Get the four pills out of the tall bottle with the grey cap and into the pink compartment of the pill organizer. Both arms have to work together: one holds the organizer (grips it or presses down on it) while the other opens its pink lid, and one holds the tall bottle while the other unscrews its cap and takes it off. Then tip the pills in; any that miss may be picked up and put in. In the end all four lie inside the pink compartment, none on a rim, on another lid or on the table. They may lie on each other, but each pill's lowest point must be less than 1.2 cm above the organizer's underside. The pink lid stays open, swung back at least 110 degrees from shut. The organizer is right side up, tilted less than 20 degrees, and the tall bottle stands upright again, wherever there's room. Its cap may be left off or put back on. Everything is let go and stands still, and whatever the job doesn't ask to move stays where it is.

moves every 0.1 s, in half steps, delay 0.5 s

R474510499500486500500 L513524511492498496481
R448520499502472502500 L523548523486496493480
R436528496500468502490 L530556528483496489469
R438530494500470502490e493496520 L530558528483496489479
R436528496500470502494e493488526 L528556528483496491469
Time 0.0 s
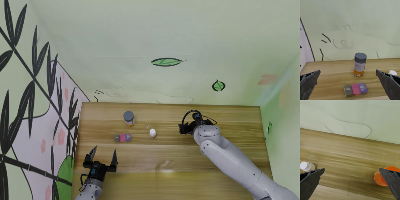C565 R542775351490582557599500517082e604731258 L447778322515528595599496486083e416748187

R444522499502470500500 L528558528483496491479
R442522501502468502500 L528558526485494491465
R438526500500468502500 L527560524483494491475
R440526499500470500500e484488539 L525562523481496489489
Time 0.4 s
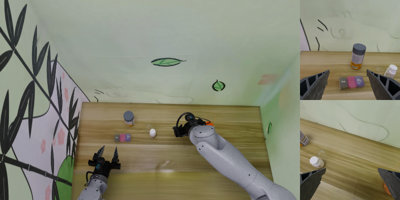C565 R532779350479581555594501535076e602733260 L451788326514537592599490489050e419754192

R436524500502468502500e484482543 L521562525483496489500
R442522503504468500492 L517566519483494491500
R442524501502470500492 L515568513483494491500
R438526500500468502495 L508538508490498495500
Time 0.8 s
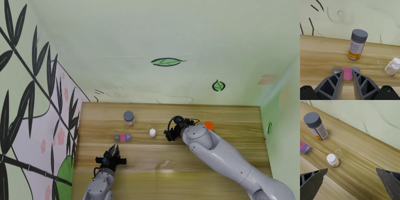C565 R520784349465580549583501556073e600732265 L456801331514548587598483494006e425762200

R438526500502468502500 L504512504
R440526501502468502500
R438528500500468502500e459488548
R438530501502470500500e455490549
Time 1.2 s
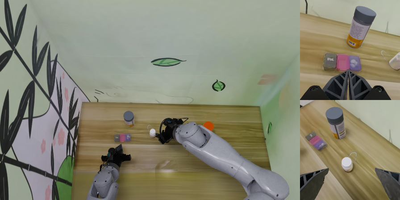C565 R507790349455579540568501574068e596730272 L460814334514557581597476500000e431766207

R440528501504468500500
R438530500502468502500
R442532499502468500500
R464520500502482500500
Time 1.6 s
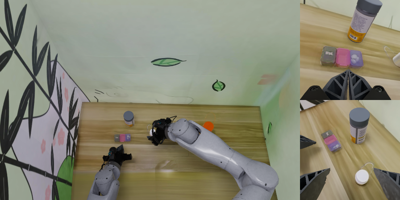C565 R496795348446578530551502586065e590731279 L461818335515560579597475501000e432768209

R468518502502484500500
R468522500500480500500
R464524498500480500500
R478512501502490500500
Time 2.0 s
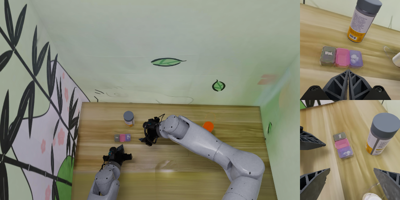C565 R483802347439577516527501596065e580730288 L461818335515560579597475501000e432768209

R486514501502492500500
R488516501500490500500
R488518501500490500500
R488512501502492500500
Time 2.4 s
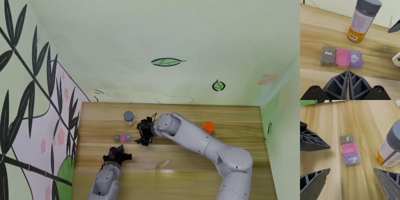C565 R477806347437577509515501599065e572731292 L461818335515560579597474501000e433768209

R492510500500494500500
R492510498500494500500
R494510500500494500500
R492510498500492500500
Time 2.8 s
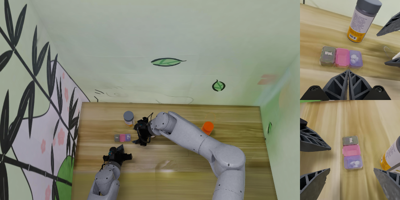C565 R473810347436577504506500600065e567731294 L461818335515560579597474501000e433768209

R494510500
R496506500
hold
hold
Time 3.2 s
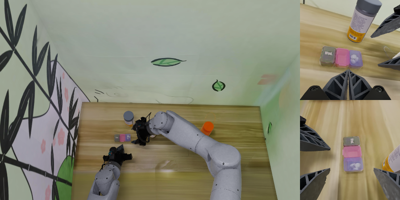C565 R472812347436576501502500600065e563732295 L461818335515560579597474501000e433768209

hold
hold
R496520500 L496516506500498500500
R494536504500498500500 L495528512
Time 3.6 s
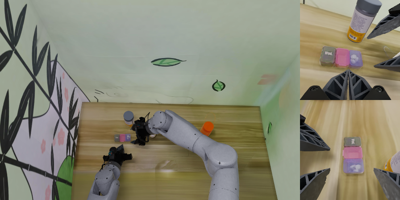C565 R471813347435576500499500600065e561733296 L461818335515560579597474501000e433768209

R492536500 L497530510500498500500
R490528501 L496522508
R490522501500498500500 L498518506500498500500
R492520500 L496514506
R494514500 L498510504
R496512498 L498506502
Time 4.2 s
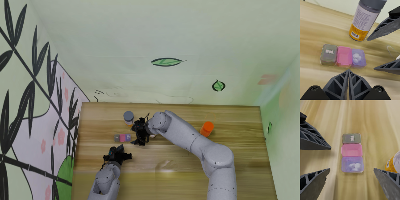C565 R470817348436576499498500600065e558734296 L460821337514559579597474502000e433768211

R496510498 L500502502
R494512498 L500502502
R494508498 L500502502
R496508498
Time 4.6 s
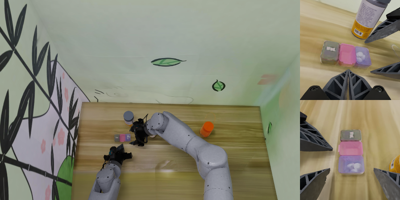C565 R469822348436576499498500600065e553736296 L460824338514559579596474503000e434769212

R496508500
R496506500500498500460
R498502498500498500460
R500502500500500500460
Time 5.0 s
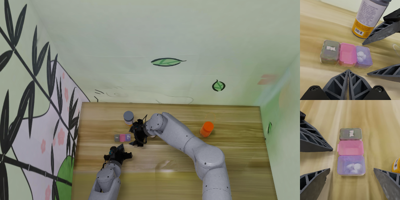C565 R468824348436576499498500600065e551737295 L460825338514559579596474503000e434769213

R500502500500500500461
R500500500500500500461
R500500500500500498461
hold
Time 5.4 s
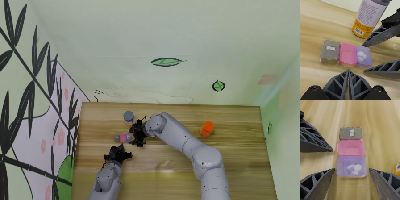C565 R467825348435576498497500600046e549738295 L460825338513559579596474503000e434769213

hold
hold
hold
L498502508500498500500
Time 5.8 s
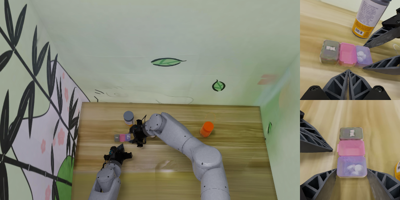C565 R467825348435576498497500600040e549738295 L460825338513559579596474503000e434769213

L497504516500496500500
L497502520
L497500518
L499494510
L498488504
L498480504
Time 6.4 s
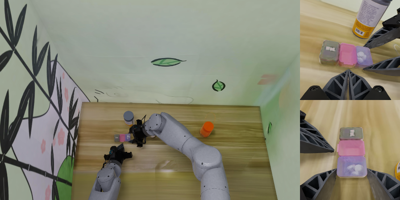C565 R467825348436577498497500600040e549738295 L460825339513559579596474504000e434769214

L496478506
L497476510
L495472514
L495472526
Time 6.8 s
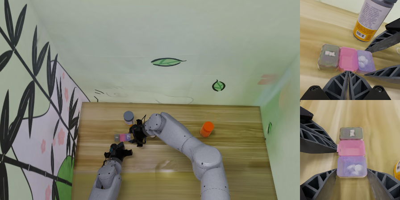C565 R467825348436577498497499600040e549737295 L460825342512560579596474505000e435770216

L494470536
R498500496 L494482534
L495494526
L495498520
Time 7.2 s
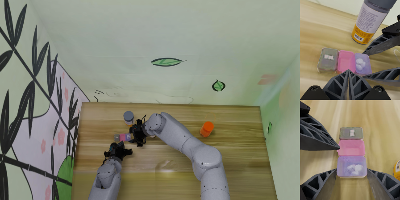C565 R467825348436577499497499600040e549737295 L460823342512561579597474505000e435770216

L497498512
L497500510
L497500512
L497500514
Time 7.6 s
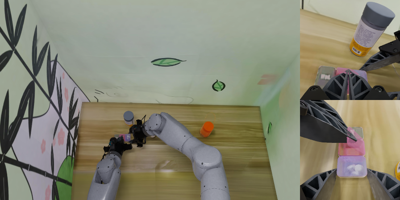C565 R467825348436577498496500600040e549737295 L460818347512559580596474504000e436771220

L499500514
L499500512
L498500508
hold
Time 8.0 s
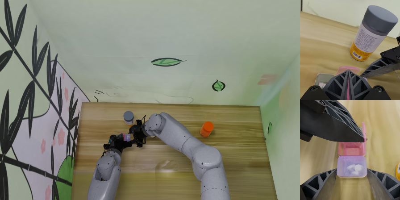C565 R467825348436577498496500600040e549737295 L459818351512559580596474505000e436772223

hold
hold
hold
hold
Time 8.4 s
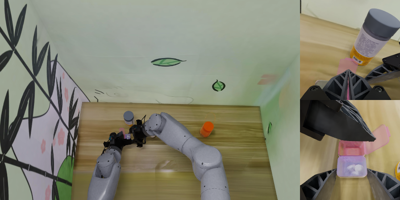C565 R467825348436577498496500600040e549737295 L459818353512559580596474505000e436772225

hold
R500500500500500500527
R500500500500500500527
R500500500500500500523
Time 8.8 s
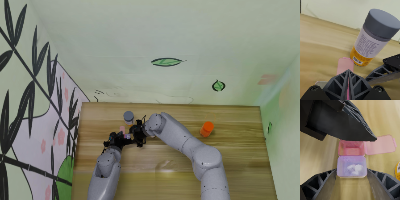C565 R467825348436577498496500600040e549738295 L459818354512559580596474505000e436772226

hold
hold
hold
hold
R508480496500504502500 L500488494500502502514
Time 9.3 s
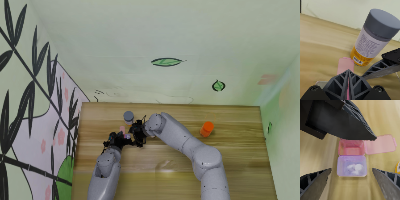C565 R467825348436577498497500600061e549738295 L459818354512559580596474505000e436772226

R517462489502510504500 L497474488500502504509
R520462493507520510500 L495466484503506510514
R516474497509528512500 L493468482505508514508
R514484491507532512500 L495470480507508514514
R511484489507532512500 L497472478507510514510
R511484489509532512509 L495474478507510516514
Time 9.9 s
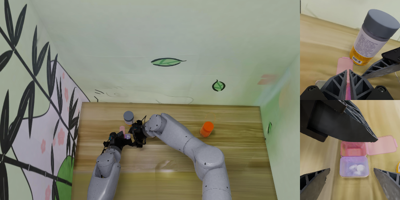C565 R467823347436577500499500600065e553737295 L459817353512560579597475504007e436772225

R509486487509532514509 L493474478507508516510
R509486487507530514505 L495474476507508516514
R509486489507530512500 L495474476507508516510
R508484494507532512500 L495476474507508516514
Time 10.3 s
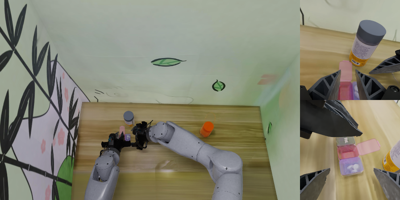C565 R469818347432572516517494598065e566738291 L458811350511558581598481500021e433771222

R503486490507532514500 L493476474507508514510
R500490496507532514500 L492478472505510514514
R498494502507530514500 L490478472505510516510
R492498508507530514509 L490478472507508516518
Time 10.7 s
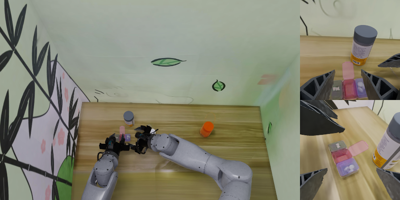C565 R471814347433564538541489591073e575743283 L457805346510555583599492493039e427769218

R490504509507532514509 L492480472507508516513
R488508509507532514506 L492482470507508516507
R486510509509530512500 L490482470507508516500
R487510511509530512500 L490484469505508516500
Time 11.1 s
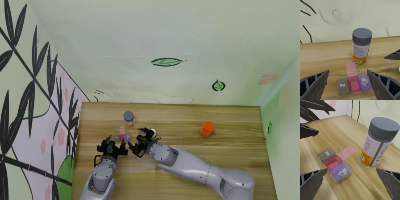C565 R473810348441554560565488575073e577749275 L455800341509552585599504486059e421765213

R487510511507530512500 L488484471505506514500
R490506505502518508500 L493490482505504510500
R490504503502514508500 L493492484502504508500
R497502510506518508500 L493492484502504508500
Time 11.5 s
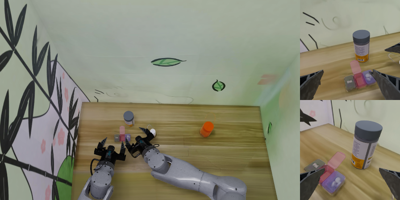C565 R473810351453544576582490557082e571756270 L452796335508549587597516482073e415761208

R492504504504516506500 L493492484504504508500
R492504502502512506500 L493492486504502508500
R494500502502506504500 L496496492
R496502504502508504500 L498496494502502504500
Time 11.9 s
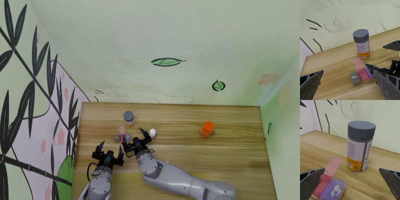C565 R472812353463538585590493542082e563761268 L451793331508547588595524479074e410757205

R496500508504514506500 L494496494502504506500
R494502508504516506500 L492496492502504508500
R492502506504516506500 L492496492505504510500
R494502504502510504500 L496498494502502506500
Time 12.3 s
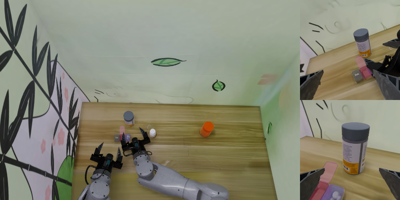C565 R472812355472534590595496531082e556764266 L449792328507546589593530477074e407754202

R494502498 L500500496
hold
hold
hold
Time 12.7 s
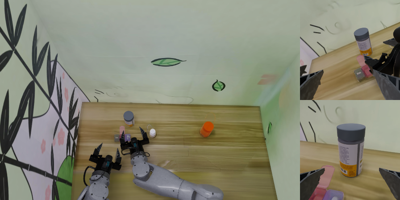C565 R472812357480530593598499521082e552765265 L448792327507544589591534476074e405752202

hold
R494502528
R487508557
R486504567
R485502561
R489502547
R490500539
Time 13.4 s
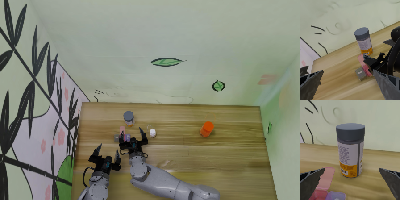C565 R471813358482530594598500519082e548765265 L447791327507544590590536476074e405751201

R492500529500500500486
R493498522500500500486
R497496512502500500460
R498496506502500500460
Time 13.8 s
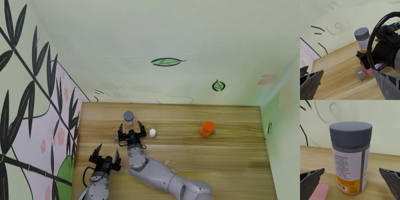C565 R469815369482530594598500519082e540763270 L447791326507544590590536476074e405751201

R498498504500500500460
R498498502500498500460
R500498502500498500460
R502498502500500500460
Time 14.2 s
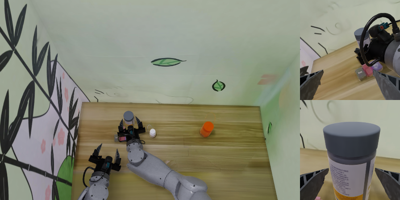C565 R468816374483530594598500518063e536761272 L447791326507544590590536476074e405751201

R498470500502498498490
R496440498502496498490
R492438498512484491490
R496454498517472483490
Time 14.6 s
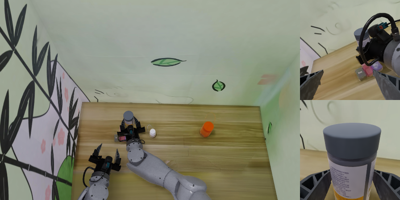C565 R467816374482529594598500519050e535761272 L447791326507544590590536476074e405751201

R500468494517470479490
R500464494517470479490
R494466492517470479490
R496466492519470481490
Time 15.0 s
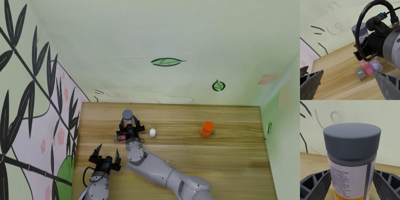C565 R466809374480528594598497522050e540761273 L447791326507544590590536476074e405751201

R491468488519470481490
R491470486517472479490
R487472485517472479490
R485472485519470481490
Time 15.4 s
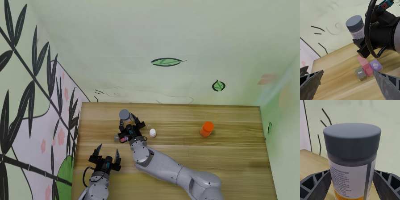C565 R464802372463521590589481541050e551758276 L447791326507544590590536476074e405751201

R485478481519470479490
R485480481517470479490
R481484477517470481490
R481486477519472481490
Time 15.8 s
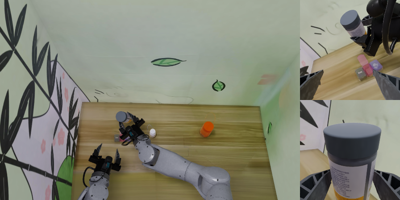C565 R461796369447517583575463555050e559754280 L448791326507544590590536476074e405751201

R481494475517470479490
R479494475517470479490
R481498477519472481490
R481502475517470481490
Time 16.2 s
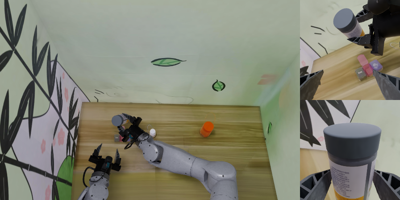C565 R457792364432516572555446564050e563748284 L448791326507544590590536476074e405751201

R481508475517470479490
R481506477519470479490
R481512477517470481490
R483516479517472481490
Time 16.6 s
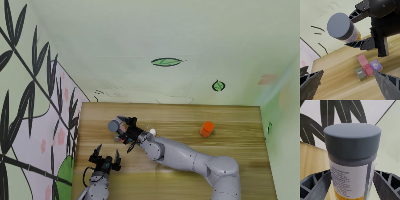C565 R453791358421519558531431565050e565743288 L448791326507544590590536476074e405751201

R485520479517472479490
R487520479515474481490
R491512490511482489490
R496512492506490494490
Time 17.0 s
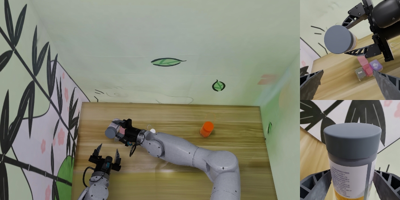C565 R448793353412525542506421560050e564738292 L448791326507544590590536476074e405751201

R498514492504492494490
R498514492504492496490
R498512496504494496490
R498510494504496496490
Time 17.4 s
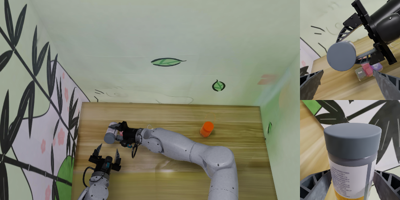C565 R446797348410532528485415550050e560735295 L448791326507544590590536476074e405751201

R498510492
R498510494502496498490
R498510494502496496490
R500508496
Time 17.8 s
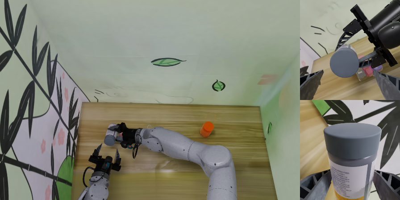C565 R445799347409535524479414547050e558735295 L448791326507544590590536476074e405751201

R500502498
hold
hold
L497510514
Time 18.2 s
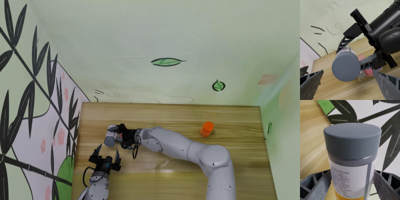C565 R445801346409536522477414545050e557735296 L448791326507544590590536476074e405751201

L495520526
L497516522
L501512520
L501510520
L501510520500502498500
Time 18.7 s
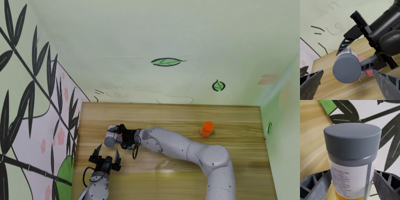C565 R445802346410537522476414544050e557735296 L447792327507544589590536476074e405751202

L501508516
L501506514
L500504508500500500460
L502502504500500498460
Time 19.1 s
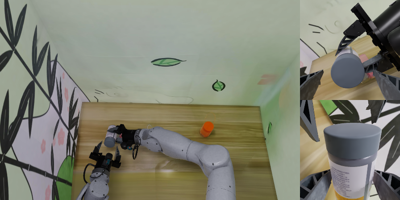C565 R445802346410537522475414544050e557735296 L447795331506544589590536476074e406754205

L502502502500500498460
L500500502500500500460
L500500502500500500460
L500500500500500500460
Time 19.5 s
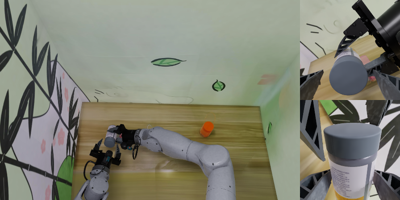C565 R445802346410537522475414544050e557735296 L447796334507544589590536475067e406755208

L500500500496478456490
L500500500493458414490
L496498498492450400490
L496498498492448400490
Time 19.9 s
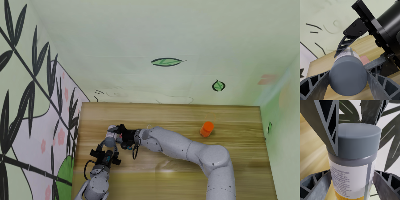C565 R445802346410537522475414544050e557735296 L447796334508544589590536475050e407756207

L496498498490448402490
L494498498490448402490
L494498498492448402490
L494500498492448402490
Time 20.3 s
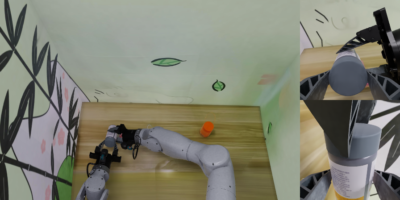C565 R445802346410537522475414544050e557735296 L448797334509545589600496492050e418760203

L494498492495470442490
L491496488497490486490
L493498490
L494500496e490498495
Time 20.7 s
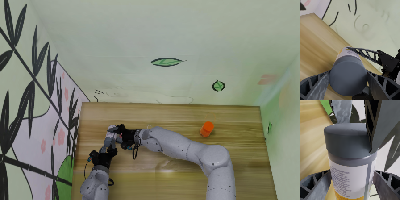C565 R445802346410537522475414544050e557735296 L448796334509544589567431528050e442764198

L496500498e488500497
L496500498
L496502498
L496502498
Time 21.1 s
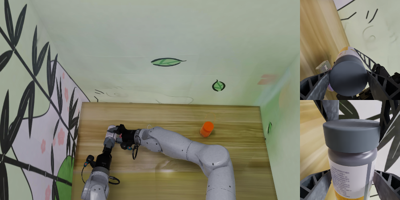C565 R444802345410537522475414544050e557735296 L448795333508544589534415539050e457763198

L496500498
L496500498
hold
hold
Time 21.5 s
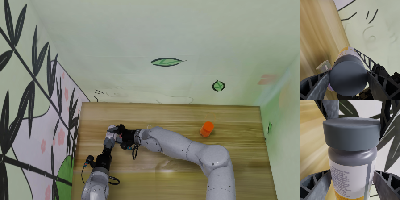C565 R444802345410537522475414544050e557735296 L447795332508544589534415539050e456762197

hold
L498498492
L497494484
L496488472
L496482464
R507502524507492490490 L497490452486502501490
R517504549515484479490 L493502442470502502490e495484476
R524502569520484473490 L489512447468502500490e493492488
R524506565522482473490 L489524453468502502490
R523516559520482473490 L488540463466502502490
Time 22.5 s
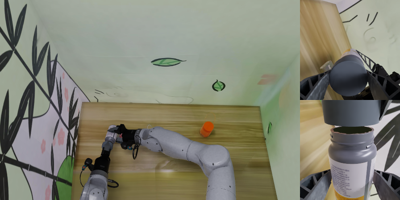C565 R445802346410537522475414544050e557734296 L446794328506545589535415540050e455760194

R525524557520484473490 L492544472468502502490
R518538543520482473490 L495550484468502502490
R512550531520482473490 L499556488468502500490
R499534514511490483490 L502554498470502500490e487532553
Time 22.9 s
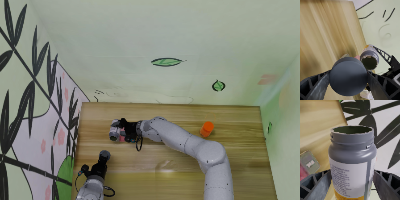C565 R450804355414549517458415532050e552731298 L443797316506563577536426557050e455758190

R490512499 L502554500470502502490e487530557
R492500496 L504542506484502501490
R498502496 L510534507
R498500496 L508530502
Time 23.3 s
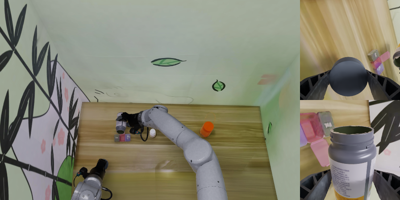C565 R456809365422561515441421516050e542729300 L440806309504580560538443573050e455761195

R498500496 L508526500
L508512502500502500519
L508504502500502500519
L510500503500504498516
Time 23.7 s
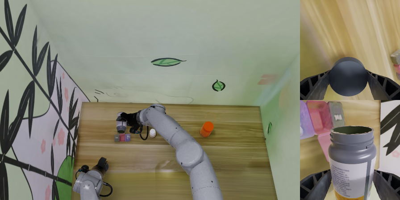C565 R456814366426566515435425510050e535731299 L439818308503590544538458583050e454766204

L508500504
L508498504
L508498504
L506498504
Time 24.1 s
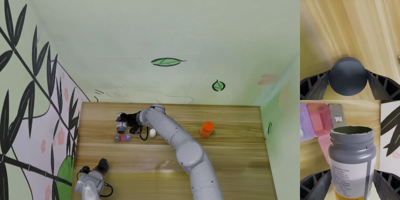C565 R456814366426566514435425510050e535731299 L438822308502590543538459583059e453766203

L504498502
hold
L502488496
L502478492
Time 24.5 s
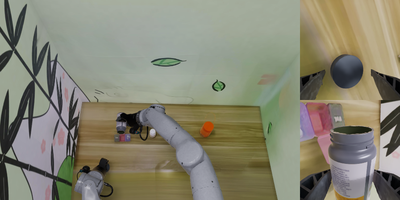C565 R455814366426566514435425510050e535731299 L439822308503590543538459583068e453766204

L499466486
L497464484
L495466486
L497476488
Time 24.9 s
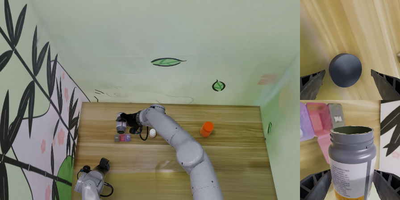C565 R456814366426566514435425510050e535731299 L439822308504590543539459583068e453766204

L497480490
L497484490
L498486492
L498488494e489498491
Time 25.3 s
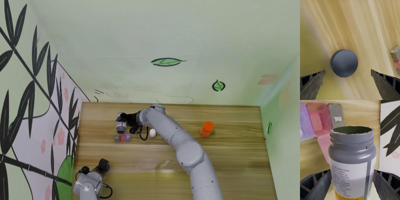C565 R456814366426566514435425510050e535731299 L440815306504590543539459582068e454765202

L498488494e490498493
L498490494
L498490494
L500490496
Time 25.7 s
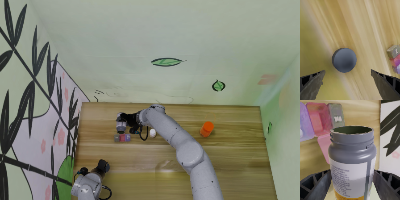C565 R456814366426566514435425510050e535731299 L440812304504590543539458582068e455765201

L498494498
hold
hold
hold
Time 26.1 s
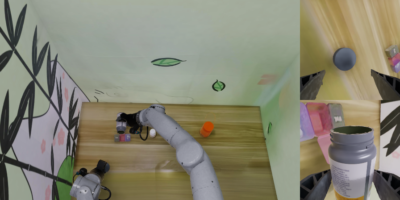C565 R456814366426566514435425510050e535731299 L439809303504590543539459582068e454764200

R498498500508494502490
R498494498518486503490
R502498494528490502490
R504502494534498500490
R505504488530498500490
R503500490528498500490
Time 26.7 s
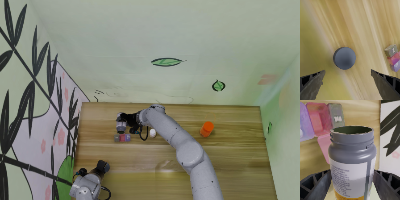C565 R455814366426565515435424508050e536730299 L439808303504590543539459582068e454764200

R504500492524500501490
R499498488520498501490
R501498490518498501490
R500498492516500501490
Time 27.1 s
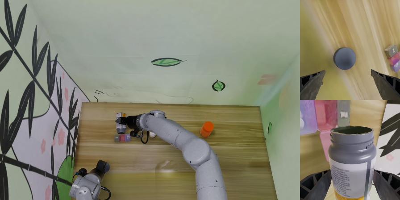C565 R455813366424560525436424489050e542728300 L439808303504590543539459582068e454764200

R502496494514500501490
R500496492514498501490
R502494492516498499490
R500494492516500499490
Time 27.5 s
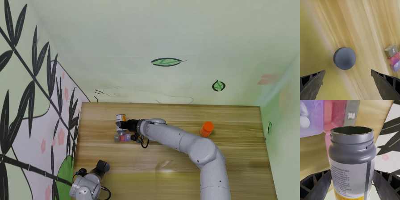C565 R455813364424555535436427475050e547727300 L439808303504590543539459582068e454764200

R500494492514500501490
R500496492514498501490
R500496492514498501490
R499498490514500499490
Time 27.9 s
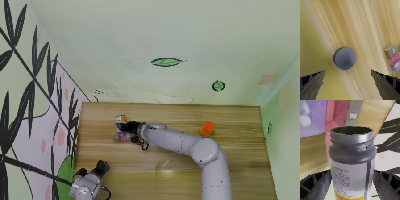C565 R455812364424550541437430467050e550727300 L439808303504590543539459582068e454764200

R499498488514500499490
R499498486514498501490
R501498488516498501490
R501502488514500499490
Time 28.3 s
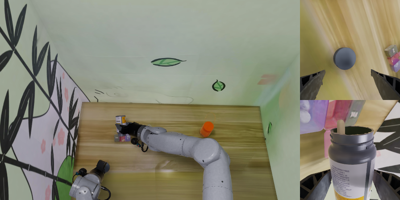C565 R455810363423545546437434460050e551727300 L439808303504590543539459582068e454764200

R499502488514500499490
R497500488514498501490
R497500486514498501490
R497500486514500501490
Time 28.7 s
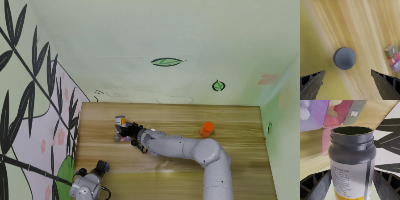C565 R455808362423539551437438453050e552727300 L439808303504590543539459582068e454764200

R495500484514500499490
R495500484514498499490
R495500484514498501490
R497502486514498501490
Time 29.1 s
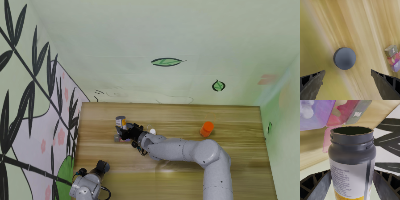C565 R456807361423532556437445445050e552729300 L439808303504590543539459582068e454764200

R497504490508498500490
R498504494
R496504504484500499490
R497506512468500498490
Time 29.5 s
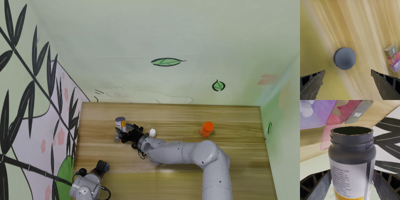C565 R456806359423525559437451439050e551730299 L439808303504590543539459582068e454764200

R497494522466500500490
R499492524466500500490
R499494522466500500490
R501492524466502500490
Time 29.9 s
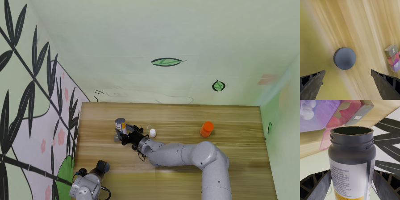C565 R456806358423522560438454437050e550731299 L439808303504590543539459582068e454764200

R499494522466502500490
R499494522468500500490
R497494514480500501490
R497494514480502501490
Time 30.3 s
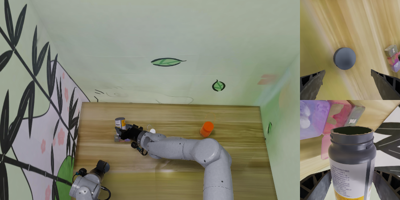C565 R455809360423540550437439453050e552727300 L439808303504590543539459582068e454764200

R496500508470500500490
R497496512482500499490
R497496512480500499490
R496502506466500500490
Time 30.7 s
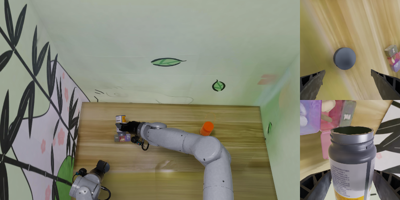C565 R456809363424552539436429469050e551724301 L439808303504590543539459582068e454764200

R497500510480502501490
R494502504
R496504494
hold
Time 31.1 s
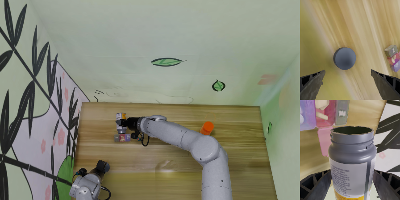C565 R456809364424558529436425482050e548724302 L439808303504590543539459582068e454764200

hold
hold
hold
R499494486486504505490
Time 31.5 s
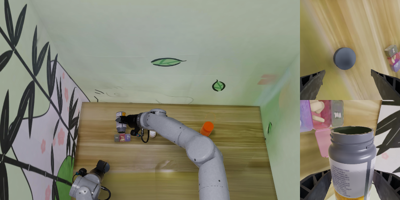C565 R456809366424561523436424491050e545725302 L439808303504590543539459582068e454764200

R501490474470508508490
R504488468465510510490
R506488470465512510490
R506492468465510510490
R504494468465510510490
R504496466465510510490
R506496464465510510490
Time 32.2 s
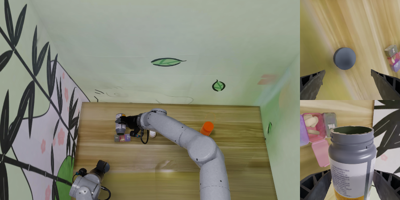C565 R455808362422561517439421505050e547725301 L439808303504590543539459582068e454764200

R506498466465510510490
R506498466465510512490
R504500464465512510490
R506502464463512510490
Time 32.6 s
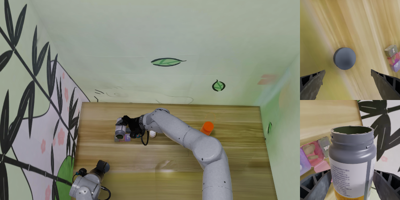C565 R456806355419558507446421530050e550726301 L439808303504590543539459582068e454764200

R504500464463510510490
R506502466465510510490
R506502464465510510490
R506506464465510510490
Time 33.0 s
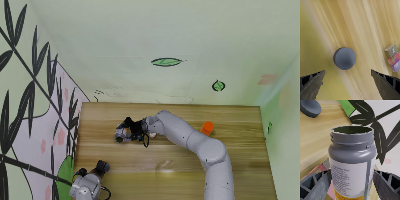C565 R457805348415552500456429554050e554728299 L439808303504590543539459582068e454764200

R504508464465510510490
R504508464465510510490
R504510464465510510490
R506510464465510510490
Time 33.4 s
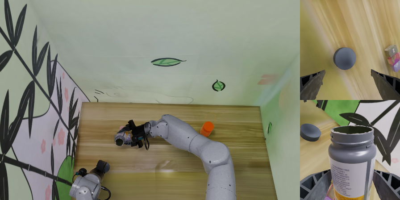C565 R457804341411545493466443575050e557732297 L439808303504590543539459582068e454764200

R506514464463510510490
R504516466463510510490
R504520470465512510490
R504522470465512510490
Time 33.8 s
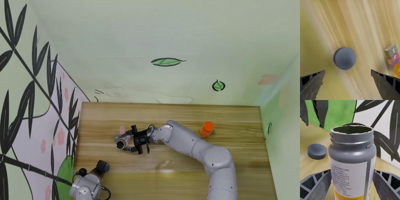C565 R458805334407535490476463590050e559737294 L439808303504590543539459582068e454764200

R506530472476506505490
R505534476490502503490
R499528486
R497524490
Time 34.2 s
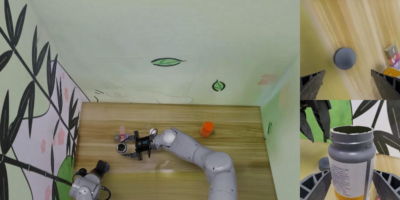C565 R458807327404525489485487598050e561742290 L439808303504590543539459582068e454764200

R498512496500500500517
R498502498500500500517
R498500498500500500514
hold
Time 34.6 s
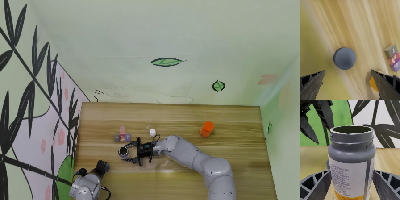C565 R459812323403520490490500599050e560747286 L439808303504590543539459582068e454764200

hold
hold
hold
R512486501500498500517
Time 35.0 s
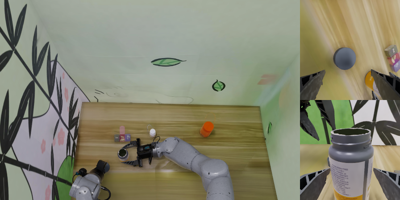C565 R459815322402520490490500600064e558749286 L439808303504590543539459582068e454764200

R524474503500500500517
R549450509502500500510
R567432510
R569430516
R563438516
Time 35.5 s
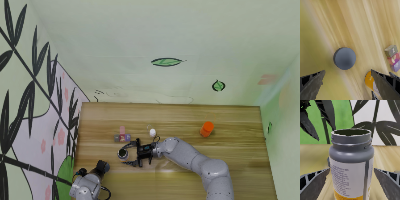C565 R459814321402520490490500599069e559748286 L439808303504590543539459582068e454764200

R537464510
R514486507
R500496502
R500496502
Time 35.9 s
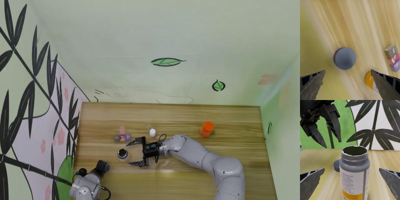C565 R468804322403520489489500599082e570742286 L439808303504590543539459582068e454764200

R500496504
hold
hold
hold
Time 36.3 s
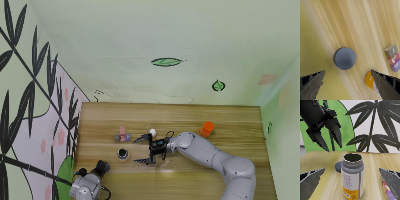C565 R474799323403520489489500599082e578738285 L439808303504590543539459582068e454764200

hold
hold
hold
hold
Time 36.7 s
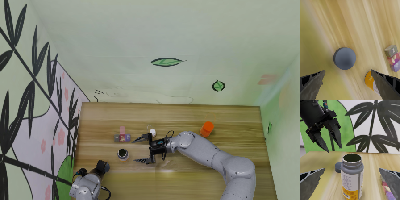C565 R474798323403520490489500599082e578738285 L439808303504590543539459582068e454764200

hold
hold
hold
hold
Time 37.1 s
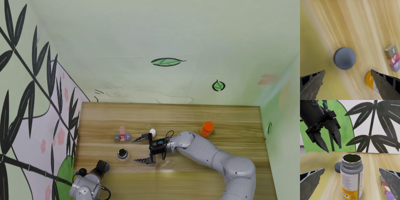C565 R474798323403520490489500599082e578738285 L439808303504590543539459582068e454764200

hold
hold
hold
hold
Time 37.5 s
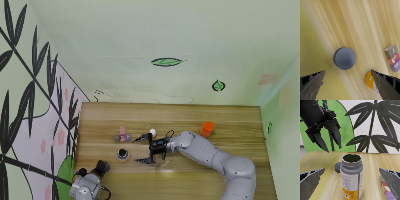C565 R474798323403520490489500599082e578738285 L439808303504590543539459582068e454764200

done
